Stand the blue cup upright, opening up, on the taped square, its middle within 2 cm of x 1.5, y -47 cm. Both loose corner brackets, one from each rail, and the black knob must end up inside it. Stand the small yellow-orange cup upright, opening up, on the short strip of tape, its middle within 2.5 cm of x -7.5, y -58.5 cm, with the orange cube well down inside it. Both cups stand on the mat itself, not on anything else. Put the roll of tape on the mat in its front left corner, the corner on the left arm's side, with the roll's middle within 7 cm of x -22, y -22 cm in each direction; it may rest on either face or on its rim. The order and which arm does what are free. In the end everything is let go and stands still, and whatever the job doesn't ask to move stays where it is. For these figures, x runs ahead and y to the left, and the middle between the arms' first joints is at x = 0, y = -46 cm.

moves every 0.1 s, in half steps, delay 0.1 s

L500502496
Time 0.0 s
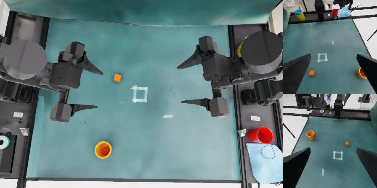C577 R530613286420559493492500600087 L477617283576564491486503401086

L495510482494502504500
L490520465491504509500
L483530445487506513500
L473540428483508517500
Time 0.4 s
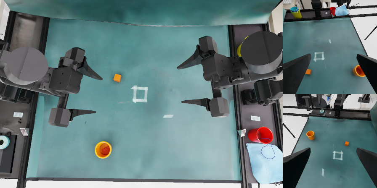C577 R530613286420559493492500600087 L476619279574566487484499401086

L463546416481508521500
L450552407480508525500
L438558402480508529500
L424564399482510533500
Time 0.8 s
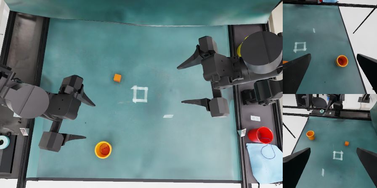C577 R530613286420559493492500600087 L468629261562574474480483403086

L408566400484508537500
L392568405486508539500
L380570415493506541500
L371570428497506540500
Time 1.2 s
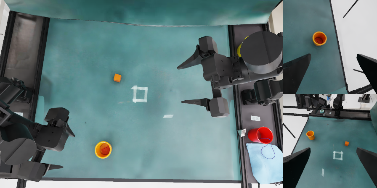C577 R530613286420559493492500600087 L449642241540584463481468407086

L362570442503504542500
L359566461506502540500
L358564479512500537500
L361560495516500533500
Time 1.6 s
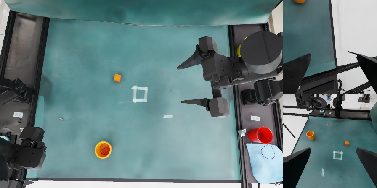C577 R530613286420559493492500600087 L421655231515592464488465407086

L366556510520500529500
L377554524522498525500
L388548533523498521500
L400544542525498514500
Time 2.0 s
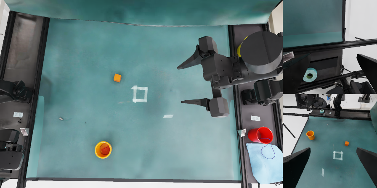C577 R530613286420559493492500600087 L395666233497597476493476403086

L413538548525498510500
L427532549520496507500
L441528548518496505500
L455524543516496503500
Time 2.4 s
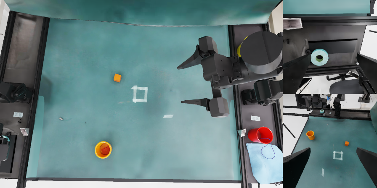C577 R530613286420559493492500600087 L379673241491599491496491400086

L466518536514498501500
L478512527510498501500
L487506517506498500500
L494504506
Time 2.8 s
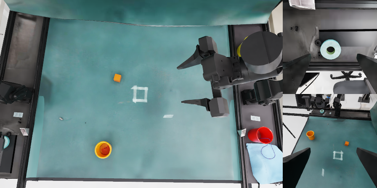C577 R530613286420559493492500600087 L372676248490600499497499400086

hold
hold
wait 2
L498512500500500500482
L496522502500500500482
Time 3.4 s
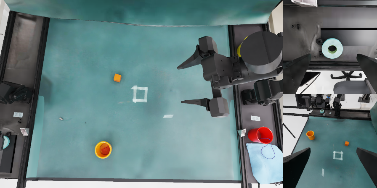C577 R530613286420559493492500600087 L372677248490600500498500400080

L494530502500500500494
L494530502500500500508
L496522500
L498520500
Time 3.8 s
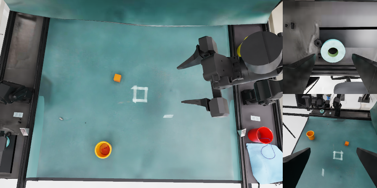C577 R530613286420559493492500600087 L370682248490599500497499400068

L500522500
L500520502
L502516502
L502508500500500500475
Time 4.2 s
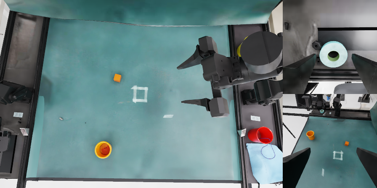C577 R530613286420559493492500600087 L370686249490599500497499400067

L500502502502500500475
L500500500502500500487
L500500500500500500495
L500500500500500500495
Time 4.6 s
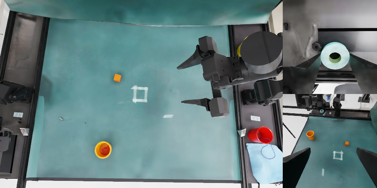C577 R530613286420559493492500600087 L370686249490600500498500400048

L500500500500500500495
L500456500500500500505
L500410500
L540404496
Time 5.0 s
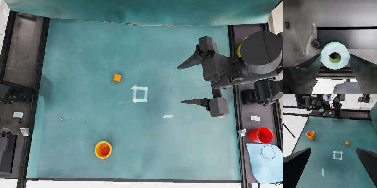C577 R530613286420559493492500600087 L370681248490599500498500400048

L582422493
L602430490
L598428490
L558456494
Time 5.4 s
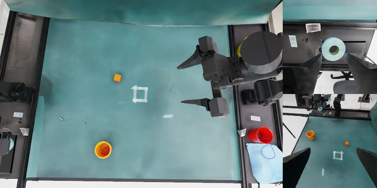C577 R530613286420559493492500600087 L386664247490600500498500400041

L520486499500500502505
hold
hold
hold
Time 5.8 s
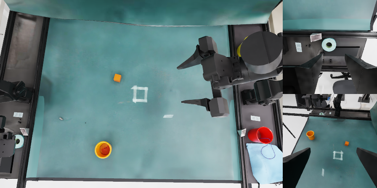C577 R530613286420559493492500600087 L391661246490599500498500400041

hold
hold
L496512502500498498527
L492522502500496496527
L492528504500496496514
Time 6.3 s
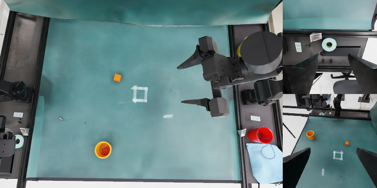C577 R530613286420559493492500600087 L390662247490599500498500400062

L492526502500496494500
L492526502500494494500
L492524502500496496500
L494522502500496496500
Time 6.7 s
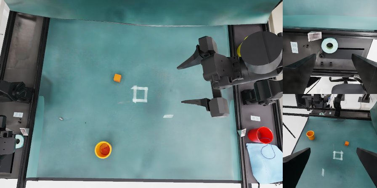C577 R530613286420559493492500600087 L388668247493600500502500400067

L496512502
L498510502
L496514502500496498500
L494516502
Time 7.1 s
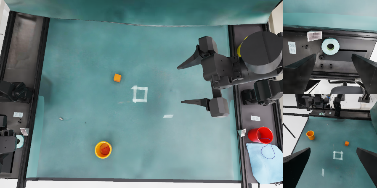C577 R530613286420559493492500600087 L387671248495600500503500400067

L496514500500496496500
L498512500
L498512500
L498510500
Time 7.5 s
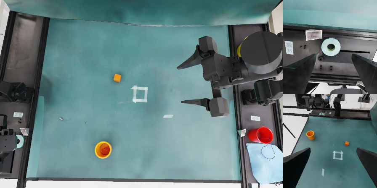C577 R530613286420559493492500600087 L386674248497600500505500400067

L496510502500498498500
L496508502
L498508502
L498508500500498498500
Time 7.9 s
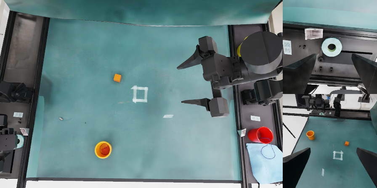C577 R530613286420559493492500600087 L385675249498600500506500400067

L498508500
L498510500
L498510500502498498500
L498508502
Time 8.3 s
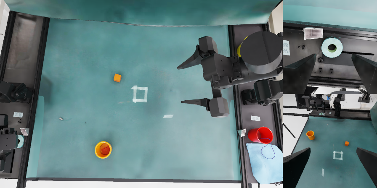C577 R530613286420559493492500600087 L385677249499600500507500400067

L498508500
L498508500500498498500
L498506500
hold
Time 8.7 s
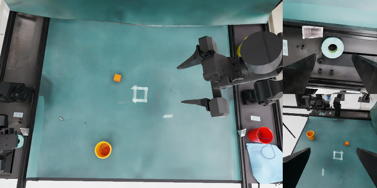C577 R530613286420559493492500600087 L384679249500600501508501400067

hold
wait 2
L502512500
L504524502
L504530502
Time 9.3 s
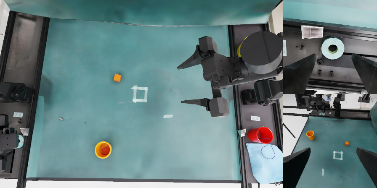C577 R530613286420559493492500600087 L385680249500600500508500400067

L504524502
L504520500
L502520500
L500518500
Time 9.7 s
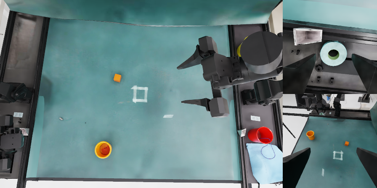C577 R530613286420559493492500600087 L385685249500600501508501400067

L500516502
L500510502500500500475
L500504500500500500475
L500498500500500500487
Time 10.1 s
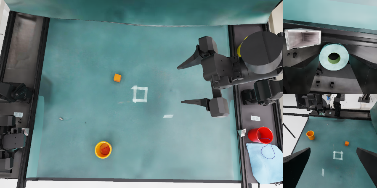C577 R530613286420559493492500600087 L385688249500600500508500400051

L500498500500500500495
L498500500500500500495
L500500498498500500495
L500452500500500500505
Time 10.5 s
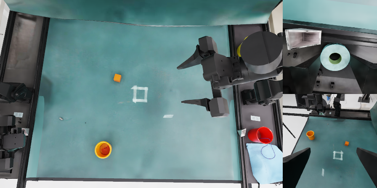C577 R530613286420559493492500600087 L385688249500600500508500400048

L500402500
L540396496
L579420489
L599430486
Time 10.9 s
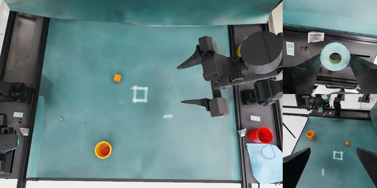C577 R530613286420559493492500600087 L390672248500600501509501400048

L597430486
L558458490
L520486495
hold
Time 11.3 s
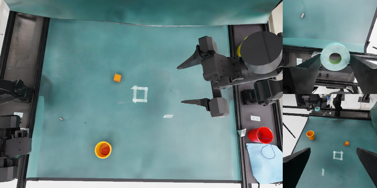C577 R530613286420559493492500600087 L406661246500600501507500400048

hold
hold
hold
L506504496
L529516486500504500500
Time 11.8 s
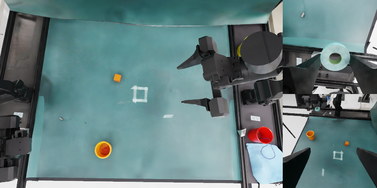C577 R530613286420559493492500600087 L406662246500600501508501400048

L559534474500506500500
L584550469498510500500
L599560476498512500500
L605568487500512500500
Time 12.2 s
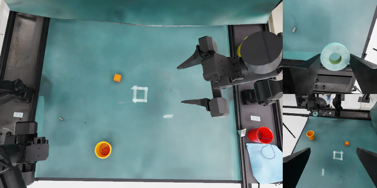C577 R530613286420559493492500600087 L418669242500600500504500400048

L600566498500510500500
L581556507500508500500
L551536507
L520516503
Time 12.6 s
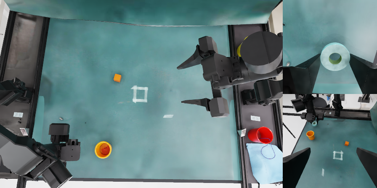C577 R530613286420559493492500600087 L436681242500600501497501400048

L504504500
hold
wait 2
L500510500
L500522500
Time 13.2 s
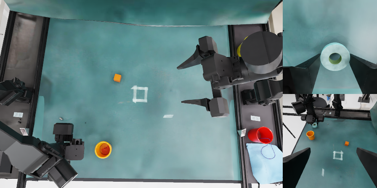C577 R530613286420559493492500600087 L438683242500600500496500400048

L500526500
L498520502
L498514502
L500508500500502500516
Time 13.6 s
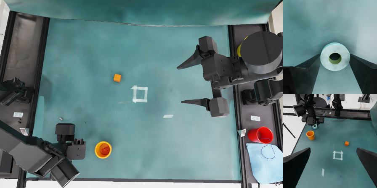C577 R530613286420559493492500600087 L438687242500600500496500400048

L500504500500502500516
L498500500500500500510
hold
hold
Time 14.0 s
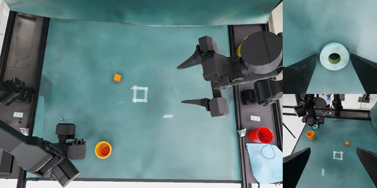C577 R530613286420559493492500600087 L438688242500600500496500400062

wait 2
L498472500
L500444500
L522428533500518500488
L542430567500534500488
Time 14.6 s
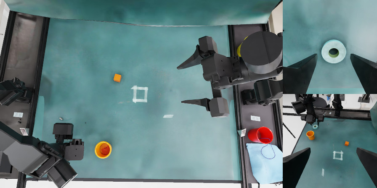C577 R530613286420559493492500600087 L438681243500600500495500400058

L533458552500526500500
L511486517500508500506
hold
hold
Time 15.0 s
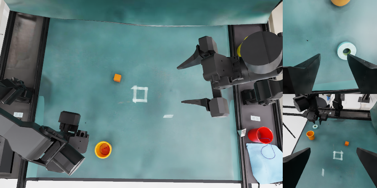C577 R530613286420559493492500600087 L443673251499600500481500402049

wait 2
R500502506
R501508522500506498500
R505518546502514494500
R510528569499524490500
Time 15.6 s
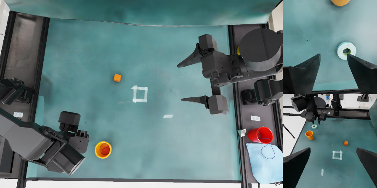C577 R530614289420560495494500600087 L443673251499600500481500402049

R520534589499530488500
R531542604499534484500
R543546618497540482500
R558554625497546482500
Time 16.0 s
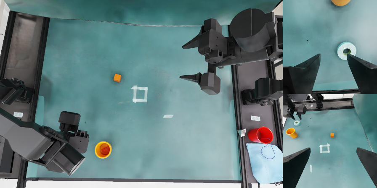C577 R535621308427567512516500599087 L443673251499600500482500402049

R574556626495548480500
R590556623491550481500
R608560618489554481500
R619560603487556481500
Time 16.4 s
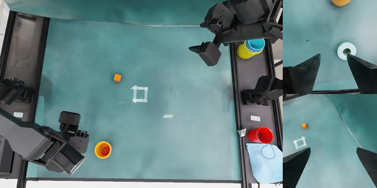C577 R551632333444577531549500587087 L443673251499600500482500402049

R630558588485556481500
R637556572483556483500
R640556553483556485500
R636552534481554487500
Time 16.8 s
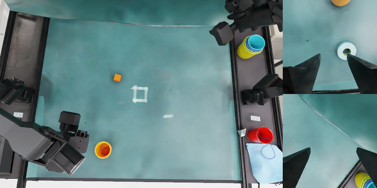C577 R578643350468586540579501562087 L443673251499600500482500402049

R631550518479554489500
R622546502479550491500
R614540491482548493500
R599534482484542495500
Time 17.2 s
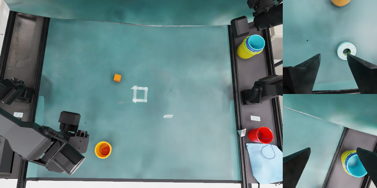C577 R604653352489593535596501529087 L443673251499600500482500402049

R583530477484538497500
R568526474486532499500
R551522477490526499500
R535514482492518499500
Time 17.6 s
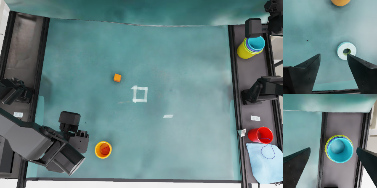C577 R620658348498596527600501505087 L443673251499600500482500402049

R519508489496510500500
R510504493
hold
hold
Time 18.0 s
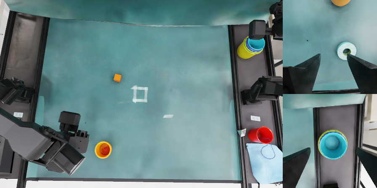C577 R624659345500597525600500498087 L443673251499600500482500402049

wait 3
L506500504
L525498512
L548498527500502498500
L567498544
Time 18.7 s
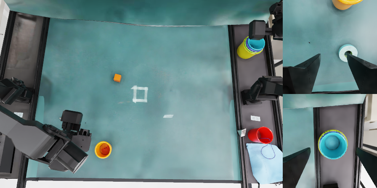C577 R624659345500597525600500498087 L446673252499600500482500402049

L582498563500504500500
L593498582
L595500602500506500500
L592502619500506500500
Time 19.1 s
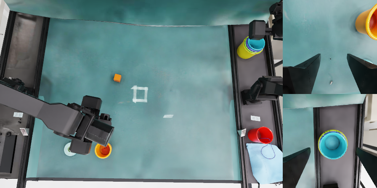C577 R624659345500597525600500498087 L463673266500600500480500402049

L580504631500506500500
L567506638
L551506639500504500500
L538506628500506500500
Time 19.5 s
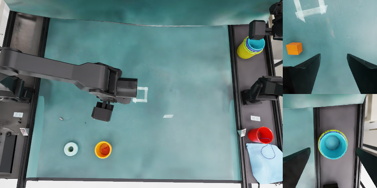C577 R624660345500597525600500498087 L477674293499600500477500403049

L523506611
L513506585
L507504552
L503502518
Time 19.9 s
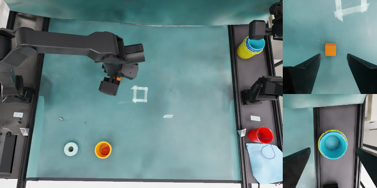C577 R624660345500597525600500498087 L482676313499600500475500403049

hold
hold
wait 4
L498512498500500500491
L498522496500500500491
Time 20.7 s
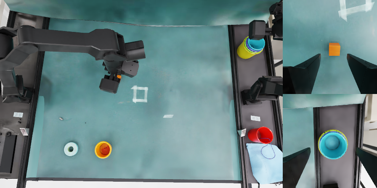C577 R624660345500597525600500498087 L482676315499600500474500403046

L496530496
L498528496
L500524498
L500520500
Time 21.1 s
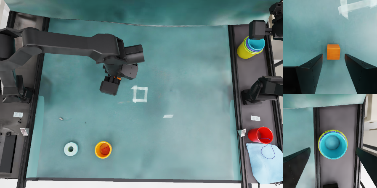C577 R624659345500597525600500498087 L481682314499600500474499403040

L500516500
L500514500
L500508500500500500476
L500502500500500500476
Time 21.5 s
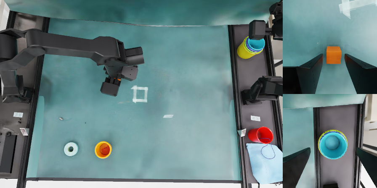C577 R624659345500597525600500498087 L481685314499600500474499403034

L500500500500500500489
L500500500500500498495
L500500500500500498495
L502498500500500500495
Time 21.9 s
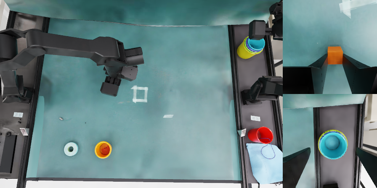C577 R624659345500597525600500498087 L481685314499600500474500403022

L500474500500500500505
L500450500
L502434500
L500432500
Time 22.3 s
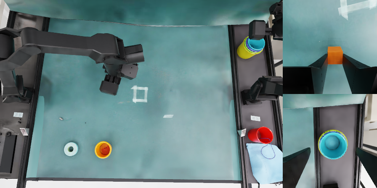C577 R624659345500597525600500498087 L481679314499600500474500403022

L502428500
L500428502
L502458500
L500486500
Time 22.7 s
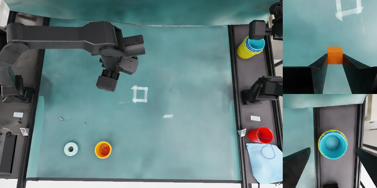C577 R624659345500597525600500498087 L481665314499600500474500403022

hold
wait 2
L503500490
L511500459500504500500
L519498417500510500500
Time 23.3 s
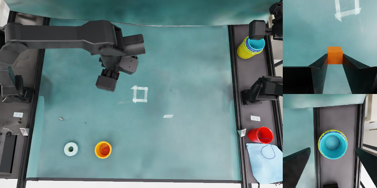C577 R624659345500597525600500498087 L482665312499600500474500403022

L518500377500516500500
L510500347500520500500
L497500330500520500500
L483498321500520500500
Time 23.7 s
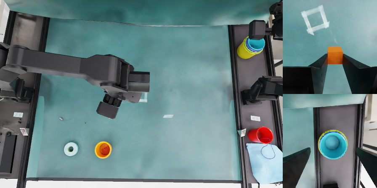C577 R624659345500597525600500498087 L485665287499600500463500407022

L467500324500522500500
L454500341500520500500
L449500365500516500500
L456500401500512500500
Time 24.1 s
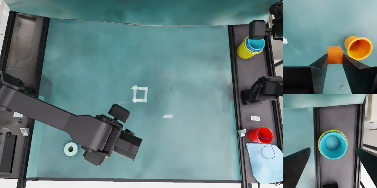C577 R624659345500597525600500498087 L478665253499600501450500413022

L470500440500508500500
L489500479
L498498496
hold
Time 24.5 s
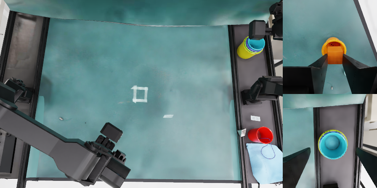C577 R624659345500597525600500498087 L473665242499600501446500416022

hold
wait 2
L494508498
L488516499
L488526499
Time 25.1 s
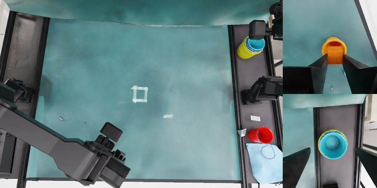C577 R624659345500597525600500498087 L472666242499600501446500416022

L496528500
L500530502
L500530500
L498522500
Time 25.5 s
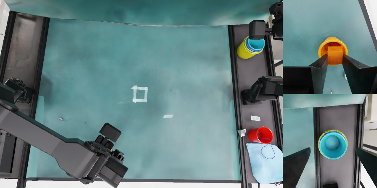C577 R624659345500597525600500498087 L471671242499600501446500416022

L500514500
L500512502
L500508502500500500514
L500504502500500500509
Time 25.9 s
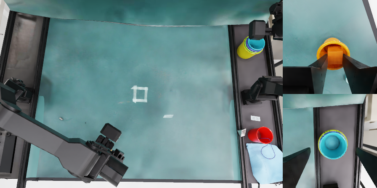C577 R624659345500597525600500498087 L471674242499600501446500416024

hold
hold
hold
hold
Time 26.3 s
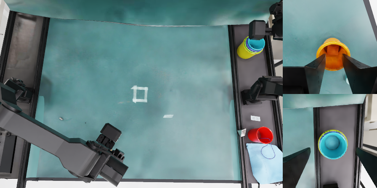C577 R624659345500597525600500498087 L471675242499600501446500416030

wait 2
L500484500
L500466498
L498468502491498485540
L492482506482500473540
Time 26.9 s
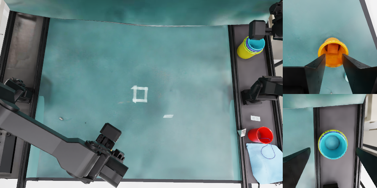C577 R624659345500597525600500498087 L471671242501600500446500416037

L490490507478500465534
L488488507478500465513
L486488507478502465500
L488486507478502465500
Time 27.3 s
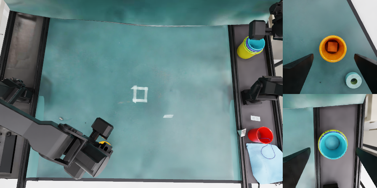C577 R624659345500597525600500498087 L469668244523596485446500416077

L488486507478500465500
L489486509478500465500
L492494506487500481500
L496498500496500494500
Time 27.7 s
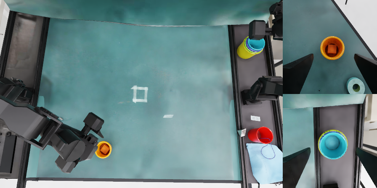C577 R624659345500597525600500498087 L466665245544585472446500416077

hold
hold
hold
hold
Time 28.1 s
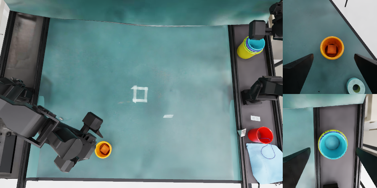C577 R624659345500597525600500498087 L466665245545585471446500416077

L506510498
L512520493
L515524491
L515526491
L514526493
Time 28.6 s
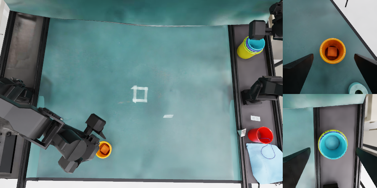C577 R624659345500597525600500498087 L468669244545584471446500416077

L515524491
L515524491
L512522493
L508516496
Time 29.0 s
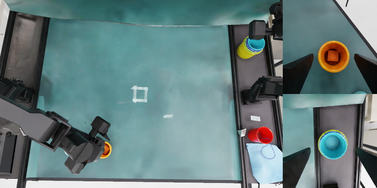C577 R624659345500597525600500498087 L471674242545584471446500416077

L508512498
L504508498500500500473
L502504498500500500473
L500502500500500500485
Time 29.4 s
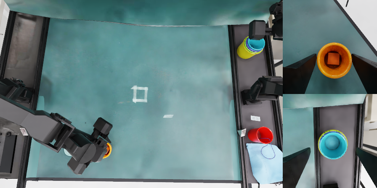C577 R624659345500597525600500498087 L473676242545584471446500416061

L498502500500500500495
L500502502500500500494
L500500502502500500494
L498490500502500502504
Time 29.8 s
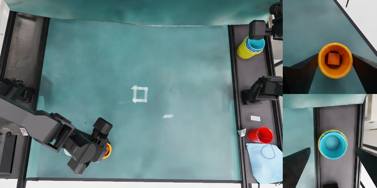C577 R624659345500597525600500498087 L473676242546584471446500416056

L500478500
L537452520500484500500
L574434537498466498500
L556454529498474498500
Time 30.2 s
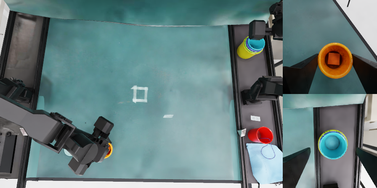C577 R624659345500597525600500498087 L477670244546585474451500413056

L517486511500492500500
hold
hold
hold
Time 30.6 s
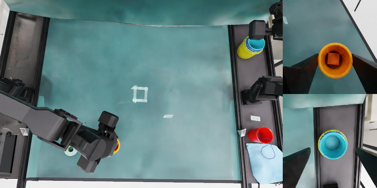C577 R624659345500597525600500498087 L481666246548585478458500409056

hold
L506498500
L524496502500496500500
L549492507500492500500
L573490513500490498500
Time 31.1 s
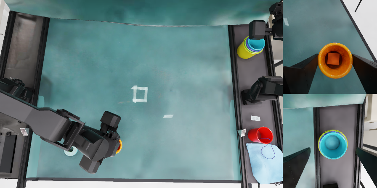C577 R624659345500597525600500498087 L485665247549585479460500408056

L589492520500488498500
L602496530500486500500
L611500539500486500500
L613504549500486500500
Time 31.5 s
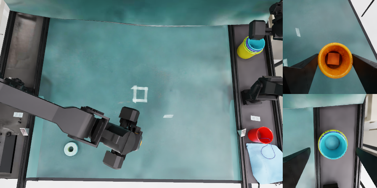C577 R624659345500597525600500498087 L503665251551585483468501405056

L610510557500484500500
L602514564500484500500
L590518564500486500500
L578520561500488500500
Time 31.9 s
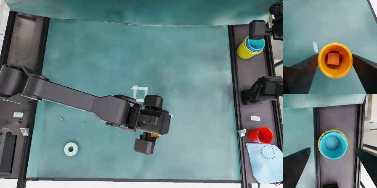C577 R624659345500597525600500498087 L524668263552585489479501402056

L562520556500490500500
L543516543500492500500
L526506526
L511504509
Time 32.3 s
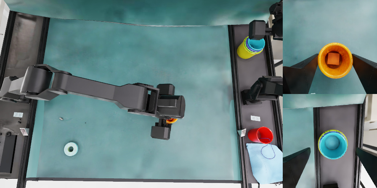C577 R624659345500597525600500498087 L535671274552585493485501401056

hold
hold
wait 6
L498512500
L498524498
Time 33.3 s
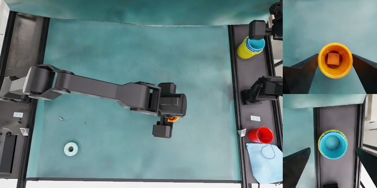C577 R624659345500597525600500498087 L536672274552585493485501401056

L500520500
L500514500
L500510502
L500508500500500500518
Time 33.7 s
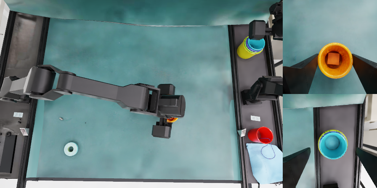C577 R624659345500597525600500498087 L535675274552585493485501401056

L500504500500500500518
L500504500500500500512
hold
hold
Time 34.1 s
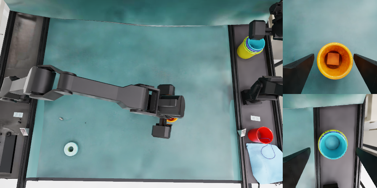C577 R624659345500597525600500498087 L535676274553585492485500401074

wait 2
L478466503
L456432507
L428420501504516504463
L409426492506532506463
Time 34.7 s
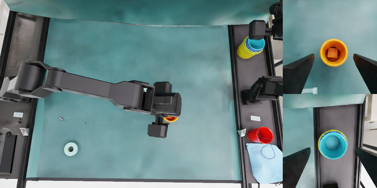C577 R624659345500597525600500498087 L530668275552585492484501401066

L399432488506540506477
L399432486506540506500
L439458494504524504508
L480486497502508502500
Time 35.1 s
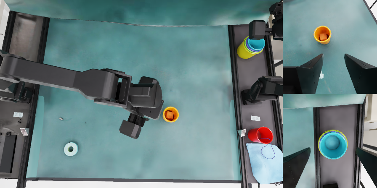C577 R624659345500597525600500498087 L512654273546587483460504409037

hold
hold
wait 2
L494498494500502500500
L472494472500508502500
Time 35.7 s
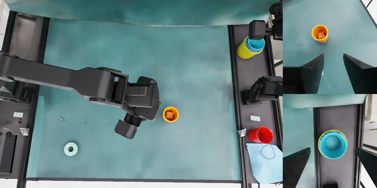C577 R624659345500597525600500498087 L510653272545587483458504409035

L440488444502518504500
L405482418502526506500
L372482408502532506500
L344484406504538508500
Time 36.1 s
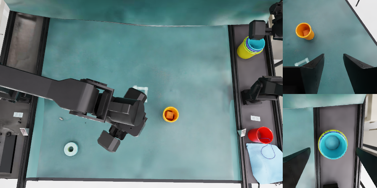C577 R624659345500597525600500498087 L496650260540589478446504416035

L320490415506544508500
L302498434507548510500
L291508455507552510500
L290520481508552507500
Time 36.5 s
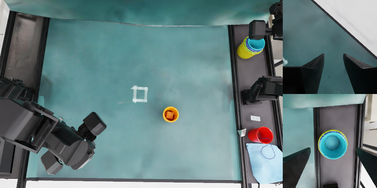C577 R624659345500597525600500498087 L460647244527592471423503436035

L300532506510552507500
L316542532510550505500
L337550550510548505500
L359556559510546505500
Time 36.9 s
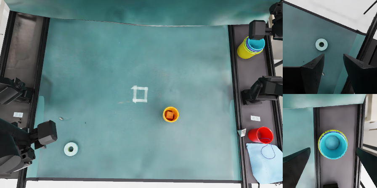C577 R624659345500597525600500498087 L421654246512594469405502468035

L388556561508542503500
L414554560506538502500
L435548552506530502500
L456538539506522502500
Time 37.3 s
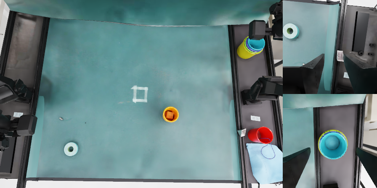C577 R624659345500597525600500498087 L400664257502596473400501496035

L475522524504512502500
L491508511
L498502504
hold
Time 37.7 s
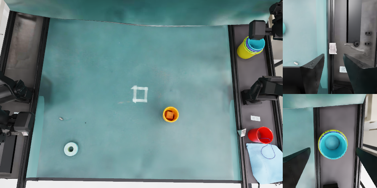C577 R624659345500597525600500498087 L396668261499597475400500503035

hold
hold
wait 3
R502512500500500500493
R500522502500500500493
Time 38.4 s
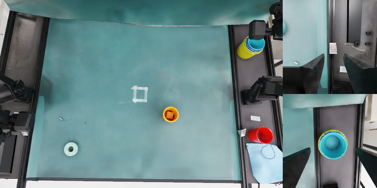C577 R624660345500597525600500498084 L396668261499597475400500503035

R502530502
R502530500
R502530500500502500500
R500520502
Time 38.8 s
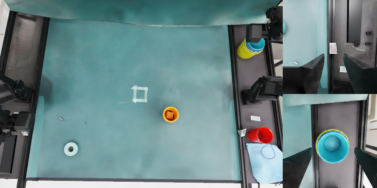C577 R624665345500597525600500498078 L396668261499597475400500503035

R500514500
R500512500
R500510498
R500504500
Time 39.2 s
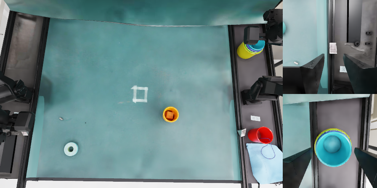C577 R624668345500597525600500497078 L396668262499597475400500503035

R500502500498500500479
R500502500498500500479
R500502500500500500490
R500500500500500500493
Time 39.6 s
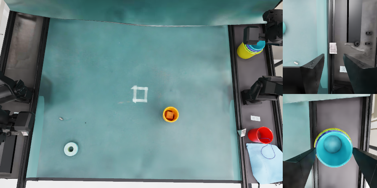C577 R624669345500597525600500497065 L396668262499597475400500503035

R500500500500500500493
R500500500500500500493
R500470500
R500440500
R500408502
R500392500
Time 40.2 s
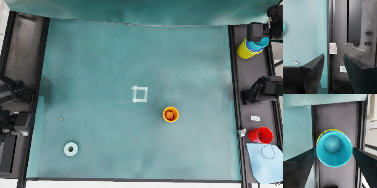C577 R624661346500597524600500497065 L396668262499597475400500503035

R474402470500484500490
R446420439500466500490
R459460454500474500490
R487486485502492500504
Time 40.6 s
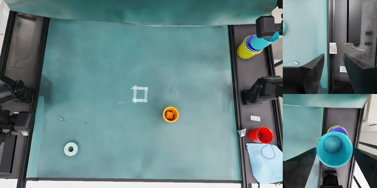C577 R618643339497597524600500510064 L396668262499597475400500503035

hold
hold
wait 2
R496498504500498500500
R487498511500492502500
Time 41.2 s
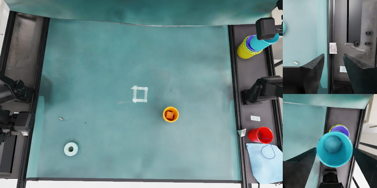C577 R617643338497597525599500512064 L396668262499597475400500503035

R471496522500484500500
R452494531500476500500
R432494538500470500500
R415496543500464500500
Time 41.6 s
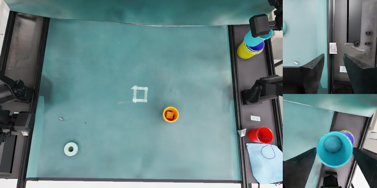C577 R610642343494597524597500524064 L396668262499597475400500503035

R394500541500458500500
R374504532500452500500
R355510519500450500500
R338514504500448500500
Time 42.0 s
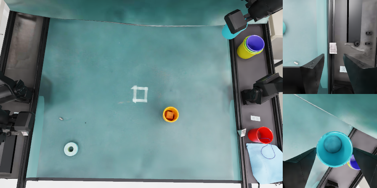C577 R588643351487597521585500552064 L396668262499597475400500503035

R326522481500446500500
R321528457500444500500
R321536433500446500500
R328540411500446500500
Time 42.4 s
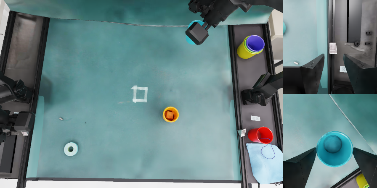C577 R553648345481597514560500580064 L396668262499597475400500503035

R341546390500448502500
R360548376500452500500
R380548369500456500500
R402546370500460500500
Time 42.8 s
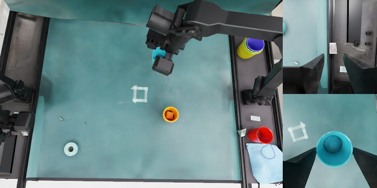C577 R522658323477597506528500596064 L396668261499597475400500503035

R424544380500466500500
R444536401500472500500
R463526424500480500500
R479516455500488500500
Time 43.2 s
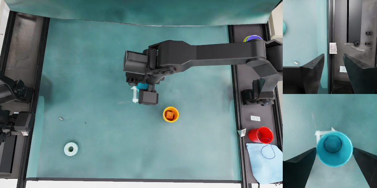C577 R508667300477597501506500600064 L396668261499597475400500503035

R493508480
R498502496
hold
hold
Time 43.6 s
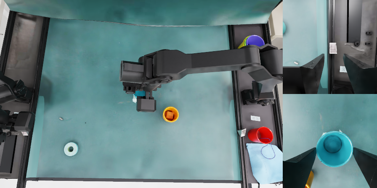C577 R506668296477597500502500600064 L396668261499597475400500503035

hold
R498510500
R498522500
R502530500
R502524500
R502518500
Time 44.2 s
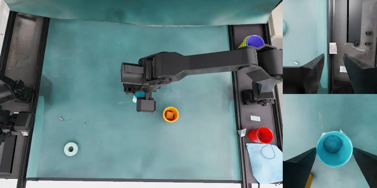C577 R506672297477597500502500600064 L396668261499597475400500503035

R500508500500500500517
R502506500500500500517
R500500500500502500511
R502502500
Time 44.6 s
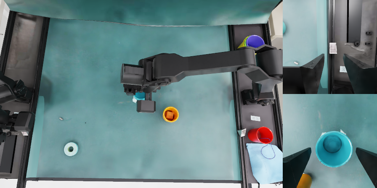C577 R506674297476597500502500600081 L396668261499597475400500503035

hold
hold
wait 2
R500474500
R500448500
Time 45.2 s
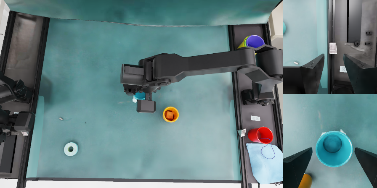C577 R506673297476597500503500600080 L396668262499597475400500503035

R535432486498482500460
R574430469498466498460
R594432462498458498466
R594430462498458498488
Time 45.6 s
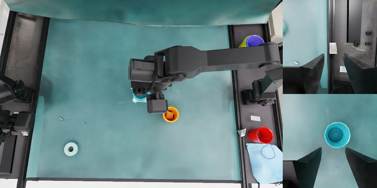C577 R515660293477597496488501599034 L396668262499597475400500503035

R557458476500474498508
R520488493500490500500
hold
hold
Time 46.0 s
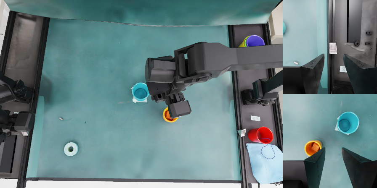C577 R524652289479597492473502596031 L396668262499597475400500503035

hold
hold
R505500492500496498500
R524502468500482498500
R552504441500462496500
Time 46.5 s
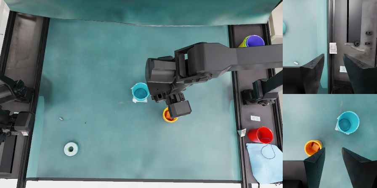C577 R525653288479597491471502596031 L396668262499597475400500503035

R583510417500444494500
R608516405500430494500
R632522404500418494500
R651526412498410494500
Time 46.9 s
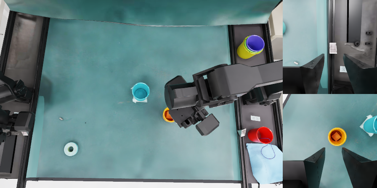C577 R543654271488598484436505576031 L396668262499597475400500503035

R664534428496406492500
R667538449496408494500
R662544468496410494500
R651546487494414494500
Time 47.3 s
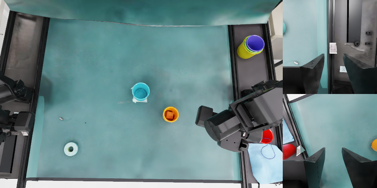C577 R575660257505597478403510522031 L396668262499597475400500503035

R630544502494424494500
R607538511494436494500
R577530513496454496500
R545520509496472498500
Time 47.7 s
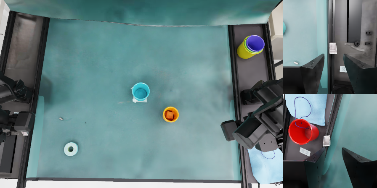C577 R600668257520596480405514473031 L396668262499597475400500503035

R516508505498488500500
R504502502
hold
hold
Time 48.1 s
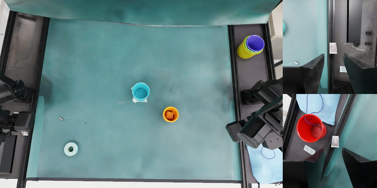C577 R604670258522596480407514465031 L396668262499597475400500503035

hold
L498512498
L500524498
L500532498
L500530498
L498528500
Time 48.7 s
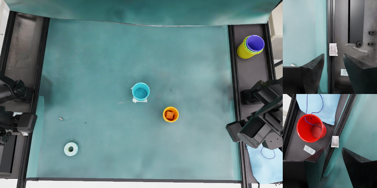C577 R604670258522596480407514465031 L396672261499597475400500504035

L498526496
L500528494
L500530492
L500520496
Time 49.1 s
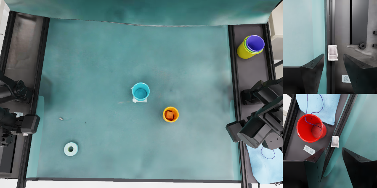C577 R604670258522596480407514465031 L395678260499597475400500504035

L500512498
L502510498
L500508498500500500475
L500502498500500500475
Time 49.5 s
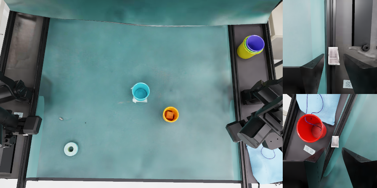C577 R604670258522596480407514465031 L395681259499597475400500504029

L500500500500500500486
L500500500500500500495
L500500500500500500495
L500500500500498500495
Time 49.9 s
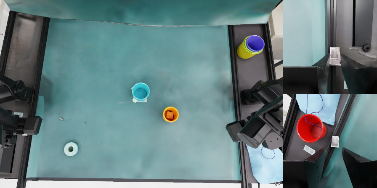C577 R604670258522596480407514465031 L395681259499597475400500504016

L501464510500500500504
L499426520
L540418528502484500500
L578426529502466502500
L596430530502458502500
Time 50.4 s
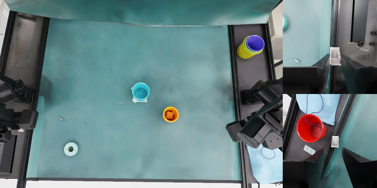C577 R604670258522596480407514465031 L400668263502597474400501496016

L594430530502460502500
L555458517500476502500
L518488507500492500500
hold
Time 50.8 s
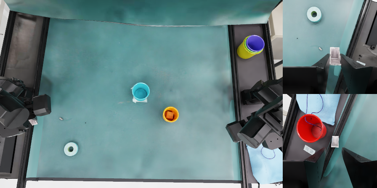C577 R604670258522596480407514465031 L415657268505597477403499475016

hold
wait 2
L504496500
L516490497502492500500
L534480492502484502500
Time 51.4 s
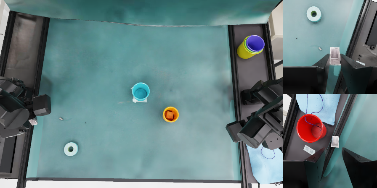C577 R604670258522596480407514465031 L415657268505597477403499474016

L552472491502474502500
L571466490502468502500
L588464491502464502500
L604466494502458502500
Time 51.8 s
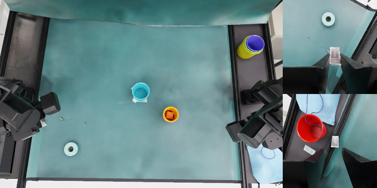C577 R604670258522596480407514465031 L427652266508598480410498457016

L618470499502454504500
L631478508504450504500
L639488519504448504500
L644498529504448502500
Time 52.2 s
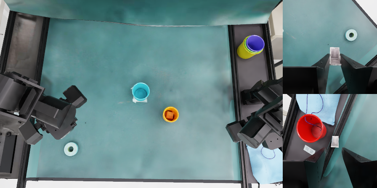C577 R604670258522596480407514465031 L451646267512598485429498430016

L647508541502446502500
L641522551502446502500
L632534560502448502500
L620540567502452502500
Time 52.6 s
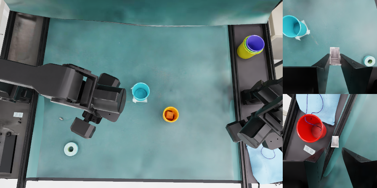C577 R604670258522596480407514465031 L479650276514599492459498409016

L609544571502456502500
L593546570502460502500
L574544565502466500500
L556540557502472500500
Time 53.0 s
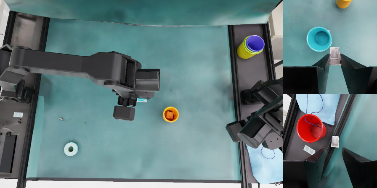C577 R604670258522596480407514465031 L499659290514599498488500401016

L539532542500480500500
L524518525500488500500
L511506509
hold
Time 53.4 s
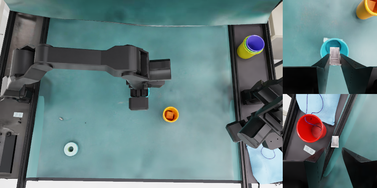C577 R604670258522596480407514465031 L506664297515599500501500400016

hold
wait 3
L498512496
L494524494
L494520494
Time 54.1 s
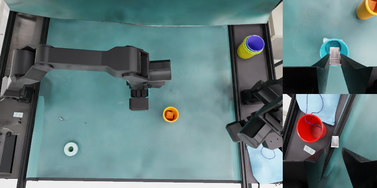C577 R604670258522596480407514465031 L506666297514599500501500400016

L498520498
L504524500
L504530502
L504530502
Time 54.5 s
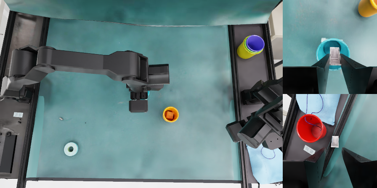C577 R604670258522596480407514465031 L506670296515599500501500400016

L504530500
L502524500
L502516500
L502512500
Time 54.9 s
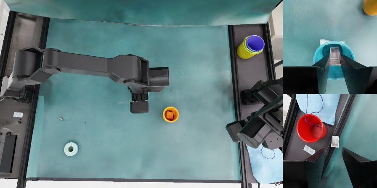C577 R604670258522596480407514465031 L507676296515599500501500400016

L500508498500502500514
L498504498500502502508
hold
L500500502500500500495
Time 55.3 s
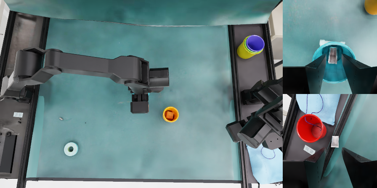C577 R604670258522596480407514465031 L507677296514599500501500400023

L500500500500500500506
hold
hold
hold
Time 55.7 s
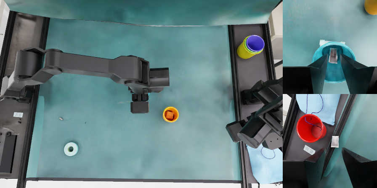C577 R604670258522596480407514465031 L507677296514599500500500400023

L494462500
L488426501
L453412487502516502510
L420424473502534504510
L445460481502526504506
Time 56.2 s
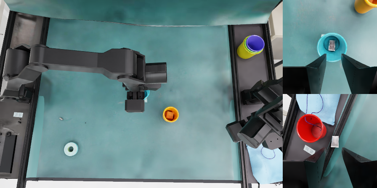C577 R604670258522596480407514465031 L501664295513599500494501400031

L482486493500508502500
hold
hold
hold
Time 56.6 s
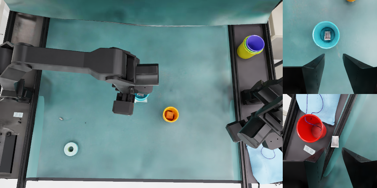C577 R604670258522596480407514465031 L496660293512599500486501401033

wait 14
L500500494500502498500
L493502476500508500500
L483498451500516502500
L471496428500522502500
L456500409500530502500
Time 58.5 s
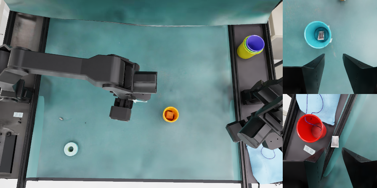C577 R604670258522596480407514465031 L494660287511599499479501402033

L443500393500536502500
L427500382502542502500
L410500377502546502500
L392504380502552502500
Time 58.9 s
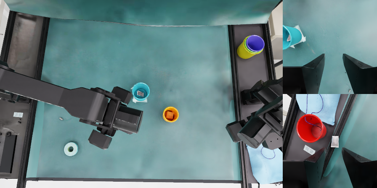C577 R604670258522596480407514465031 L482660265509600497455501411033

L377506385502556502500
L359508395502558504500
L346512409504560504500
L339514430504562502500
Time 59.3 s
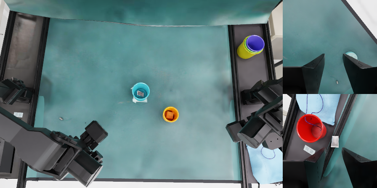C577 R604670258522596480407514465031 L456661242506600495424501435033

L335516450502564502500
L334520470502564502500
L339522492504564500500
L346524512504562500500
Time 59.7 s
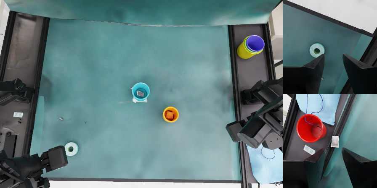C577 R604670258522596480407514465031 L423664232502600495403501474033

L359526527504562500500
L374528542504560500500
L389530551504558500500
L405530558504552500500
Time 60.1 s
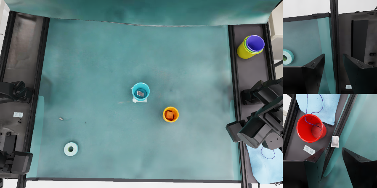C577 R604670258522596480407514465031 L396669238500600497401501517033

L422528561504548500500
L438526560504544500500
L451524555502540500500
L463522546502534500500
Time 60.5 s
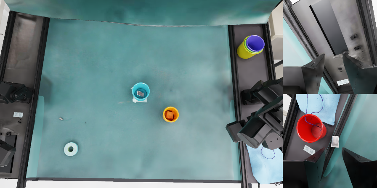C577 R604670258522596480407514465031 L381675249500600500412500548033

L474518538500526500500
L484514527500518500500
L491508517500512500500
L496502506
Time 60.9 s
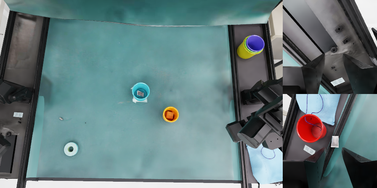C577 R604670258522596480407514465031 L376678256500600500421500562033

hold
hold
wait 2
L500512500
L500524500
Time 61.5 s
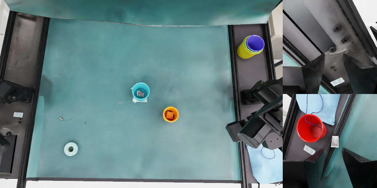C577 R604670258522596480407514465031 L375678256500600500422500563033

L502532502
L502530502
L502530502
L502528502
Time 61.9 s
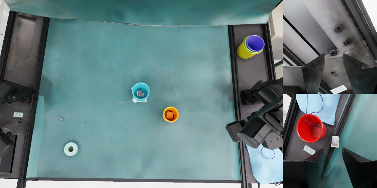C577 R604670258522596480407514465031 L376684256500600500422500563033

L502520500
L500514500
L500510502
L500506502
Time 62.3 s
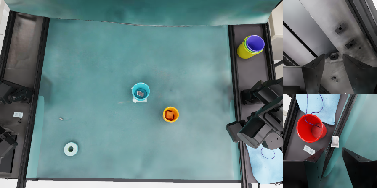C577 R604670258522596480407514465031 L376688256500600500422500563033

L500502502500500500476
L500500500500500500476
L500500500500500500489
hold
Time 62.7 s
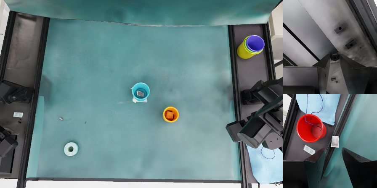C577 R604670258522596480407514465031 L376688256500600500423500563014

L500500500500500500495
L500500500500500500495
L500460500500500500504
L500420500
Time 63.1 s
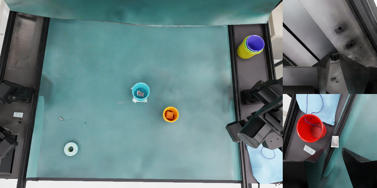C577 R604670258522596480407514465031 L376687256500600499423500563014

L540412503500482498500
L581426509500466498500
L601430510496458498500
L599430510496460498500
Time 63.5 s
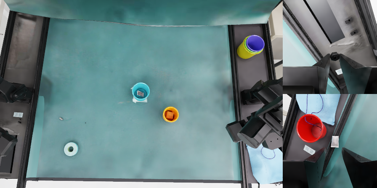C577 R604670258522596480407514465031 L386671257501600499414501550014

L599430512496458498500
L599430510496460498500
L559458506498476498500
L518486503500492500500
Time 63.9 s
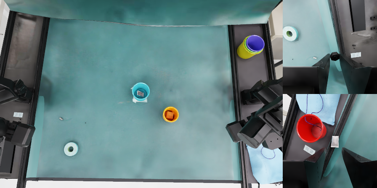C577 R604670258522596480407514465031 L405658260503600497403503526014

hold
hold
hold
hold
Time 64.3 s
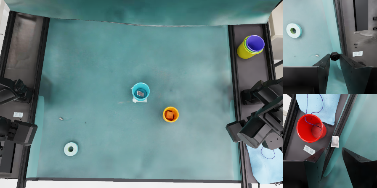C577 R604670258522596480407514465031 L406657260503600497403503524014

L506498496500496500500
L521490487498486500500
L543484475498472500500
L568476466496456498500
L594474462496444498500
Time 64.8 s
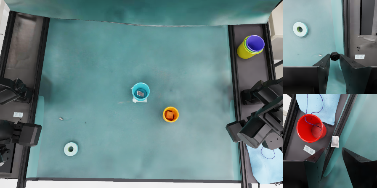C577 R604670258522596480407514465031 L412655257503600497401503511014

L620476464496434498500
L645482475496426498500
L668490494494420498500
L683500517494416496500
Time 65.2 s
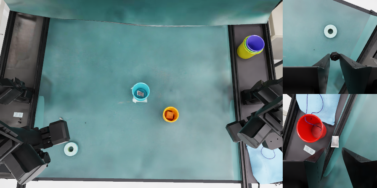C577 R604670258522596480407514465031 L437651251506600496407504464014

L691512544494414496500
L689522572494416496500
L681532599494418496500
L662538618494424496500
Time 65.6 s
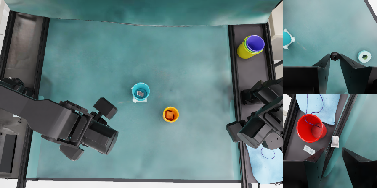C577 R604670258522596480407514465031 L474654262510599497443503418014

L636542626494430496500
L608544626496438496500
L583540611496448496500
L556532591498462498500
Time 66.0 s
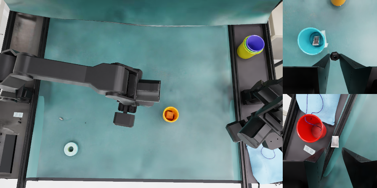C577 R604670258522596480407514465031 L500663287514599499486501401014

L531518554500478500500
L511508519500492500500
hold
hold
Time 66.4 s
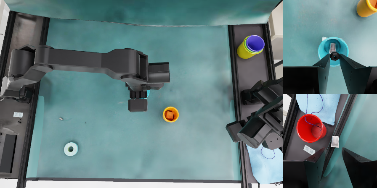C577 R604670258522596480407514465031 L505667296514599500500500400014

hold
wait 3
L502512500
L504524500
L504530500
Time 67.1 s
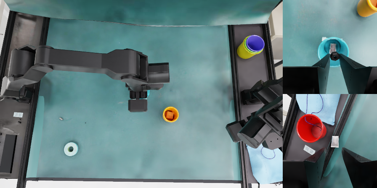C577 R604670258522596480407514465031 L505668296514599500500500400014

L504532500
L506530500
L506528500
L504522500
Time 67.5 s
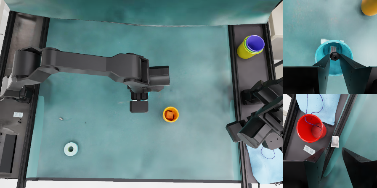C577 R604670258522596480407514465031 L506674296514599500500500400014

L502516498
L502512498
L502508500500500500514
L500504500500500500508
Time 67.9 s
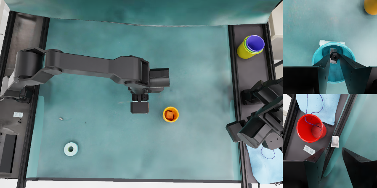C577 R604670258522596480407514465031 L507677296514599500500500400016

hold
L500500500500500500495
L500498500500500500506
hold
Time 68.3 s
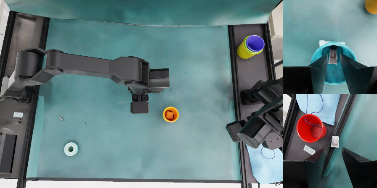C577 R604670258522596480407514465031 L507678296514599500500500400023

hold
hold
L494462500
L488422501
L454408497499502482540
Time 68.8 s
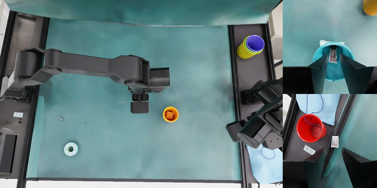C577 R604670258522596480407514465031 L506673296514599500500500400022

L419422493498504466540
L401436490498504460540
L405428490499504458529
L403428490499504458515
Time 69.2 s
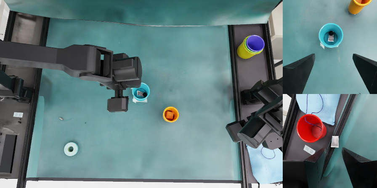C577 R604670258522596480407514465031 L491656295535594499498500400077

L405428490499506458500
L403430492500504462500
L403428492498504468500
L403430490499502482500
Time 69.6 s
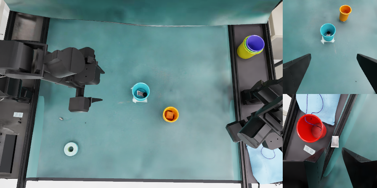C577 R604670258522596480407514465031 L471642293560580498495501400086

L401430490500502494500
L440458496
L480484499
hold
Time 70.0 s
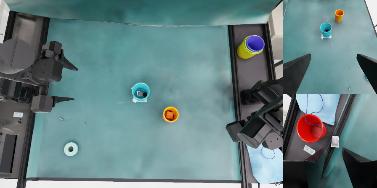C577 R604670258522596480407514465031 L456631291564577497494501400086

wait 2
R500512496498502504500
R500522494497504510500
R500518496499504508500
R500506500
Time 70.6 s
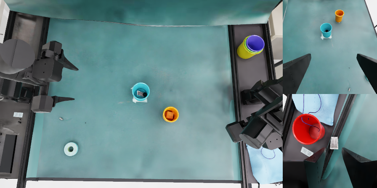C577 R604672258518596479407510466031 L456631291564577497494501400086

hold
hold
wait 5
R500510496506498504500
R500522494514498505500
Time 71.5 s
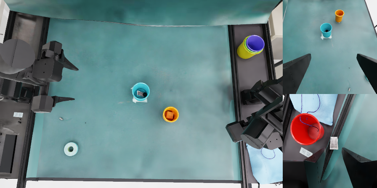C577 R604673258517596479406509466031 L456631291564577497494501400086

R500530492518500507500
R498522494514500505500
R500522496506500502500
R502526496
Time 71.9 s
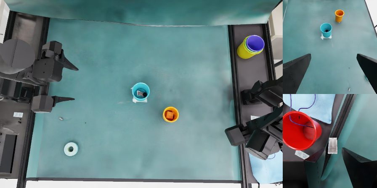C577 R604678257513599489406509466031 L456631291564577497494501400086

R504524498
R502516498
R502512498
R502508498500500500479
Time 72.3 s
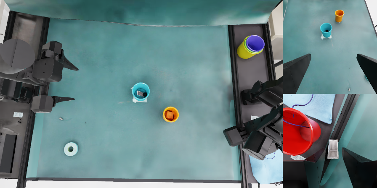C577 R604682256513599489406509466031 L456631291564577497494501400086

R502504500500500500479
R500500500500500500491
R500500500500500500495
R500500500500500500495
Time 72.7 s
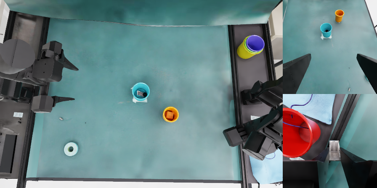C577 R604682256513599489406508466016 L456631291564577497494501400086

R500500502500500500495
R496462498500500500504
R492424497
R457414511500518500500
R424426529500534500500
R406430536500542502500
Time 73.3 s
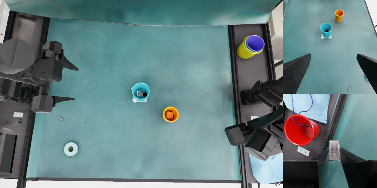C577 R598670257512599488404509474016 L456631291564577497494501400086

R406428538502540502500
R445456521500524502500
R482486507500508502500
hold
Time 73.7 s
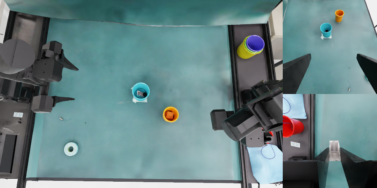C577 R584659263508599487400508495016 L456631291564577497494501400086

hold
hold
hold
R492498500500504500500
R472492498500516500500
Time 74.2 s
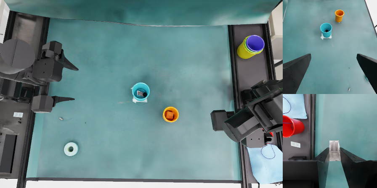C577 R584659263508599487400508495016 L456631291564577497494501400086

R444484496502532500500
R416478497502548502500
R390478503504562504500
R369480514504572504500
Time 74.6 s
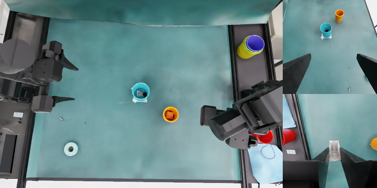C577 R571656263505599487402507520016 L456631291564577497494501400086

R355488527504580502500
R346496542502586504500
R345506556502588504500
R350514571502586504500
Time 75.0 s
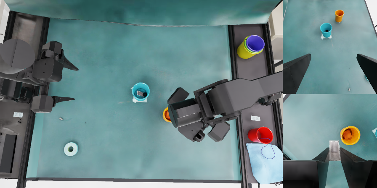C577 R542655269496599490428504570016 L456631291564577497494501400086

R361522583500582504500
R377528588500576506500
R397532587500568506500
R419528575500556506500
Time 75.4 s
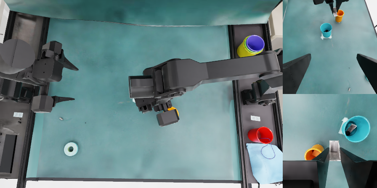C577 R516661286489599496476501597016 L456631291564577497494501400086

R442522560500544504500
R468514536500526502500
R489506513498510500500
hold
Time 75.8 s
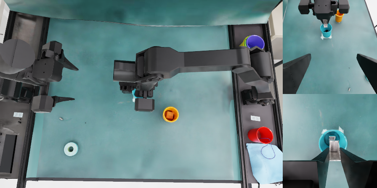C577 R507665297487599500503500600016 L456631291564577497494501400086

hold
hold
hold
R496512500
R494524498
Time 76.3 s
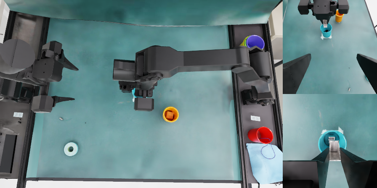C577 R506666297486599500503500600016 L456631291564577497494501400086

R496532500
R496530500
R496530498
R496530500
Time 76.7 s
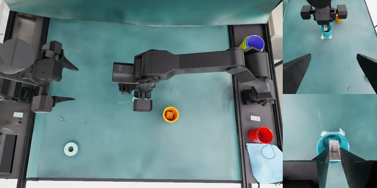C577 R506671297486599500503500600016 L456631291564577497494501400086

R498526500
R498518500
R498516498
R500508500500500500514
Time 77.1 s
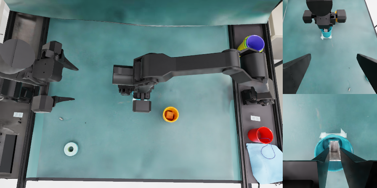C577 R505676297486599500503500600016 L456631291564577497494501400086

R500504500500500500508
hold
R500500500500500500495
R500500500500500500506
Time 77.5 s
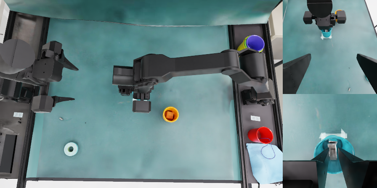C577 R505677297487599500503500600021 L456631291564577497494501400086

hold
hold
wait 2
R506468500
R510436499
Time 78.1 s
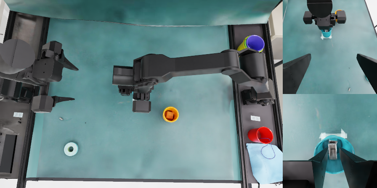C577 R505676297486599500503500600021 L456631291564577497494501400086

R544422497501498518540
R580426495502498534540
R598434494501500542540
R596430494501500542529
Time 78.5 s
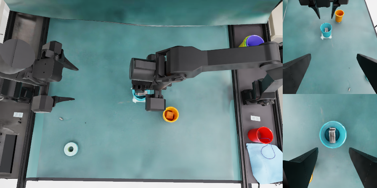C577 R515661296472596500502500600065 L456631291564577497494501400086

R596428494501500542515
R596428496501500542500
R556458497501500524500
R518488499500500508500
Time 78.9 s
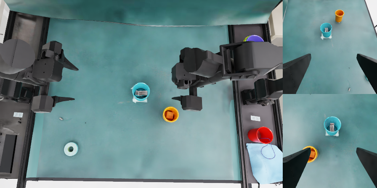C577 R533647295447585501502500600086 L456631291564577497494501400086

hold
hold
hold
hold
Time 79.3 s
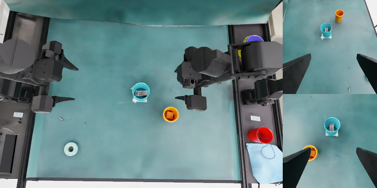C577 R534646295445583501502500600085 L456631291564577497494501400086

hold
hold
hold
hold
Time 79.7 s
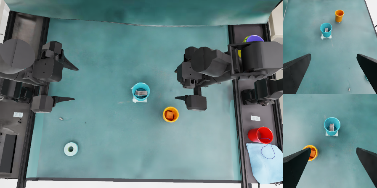C577 R534646295445584501502500600085 L456631291564577497494501400086

hold
hold
hold
hold
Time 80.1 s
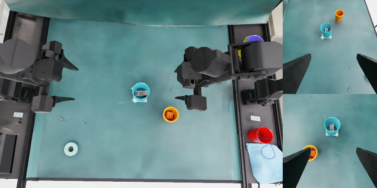C577 R534646295445584501502500600085 L456631291564577497494501400086

hold
hold
hold
hold
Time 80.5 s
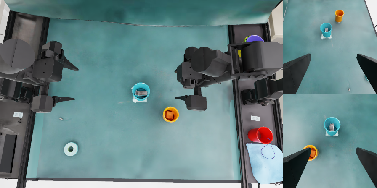C577 R534646295445584501502500600085 L456631291564577497494501400086

done
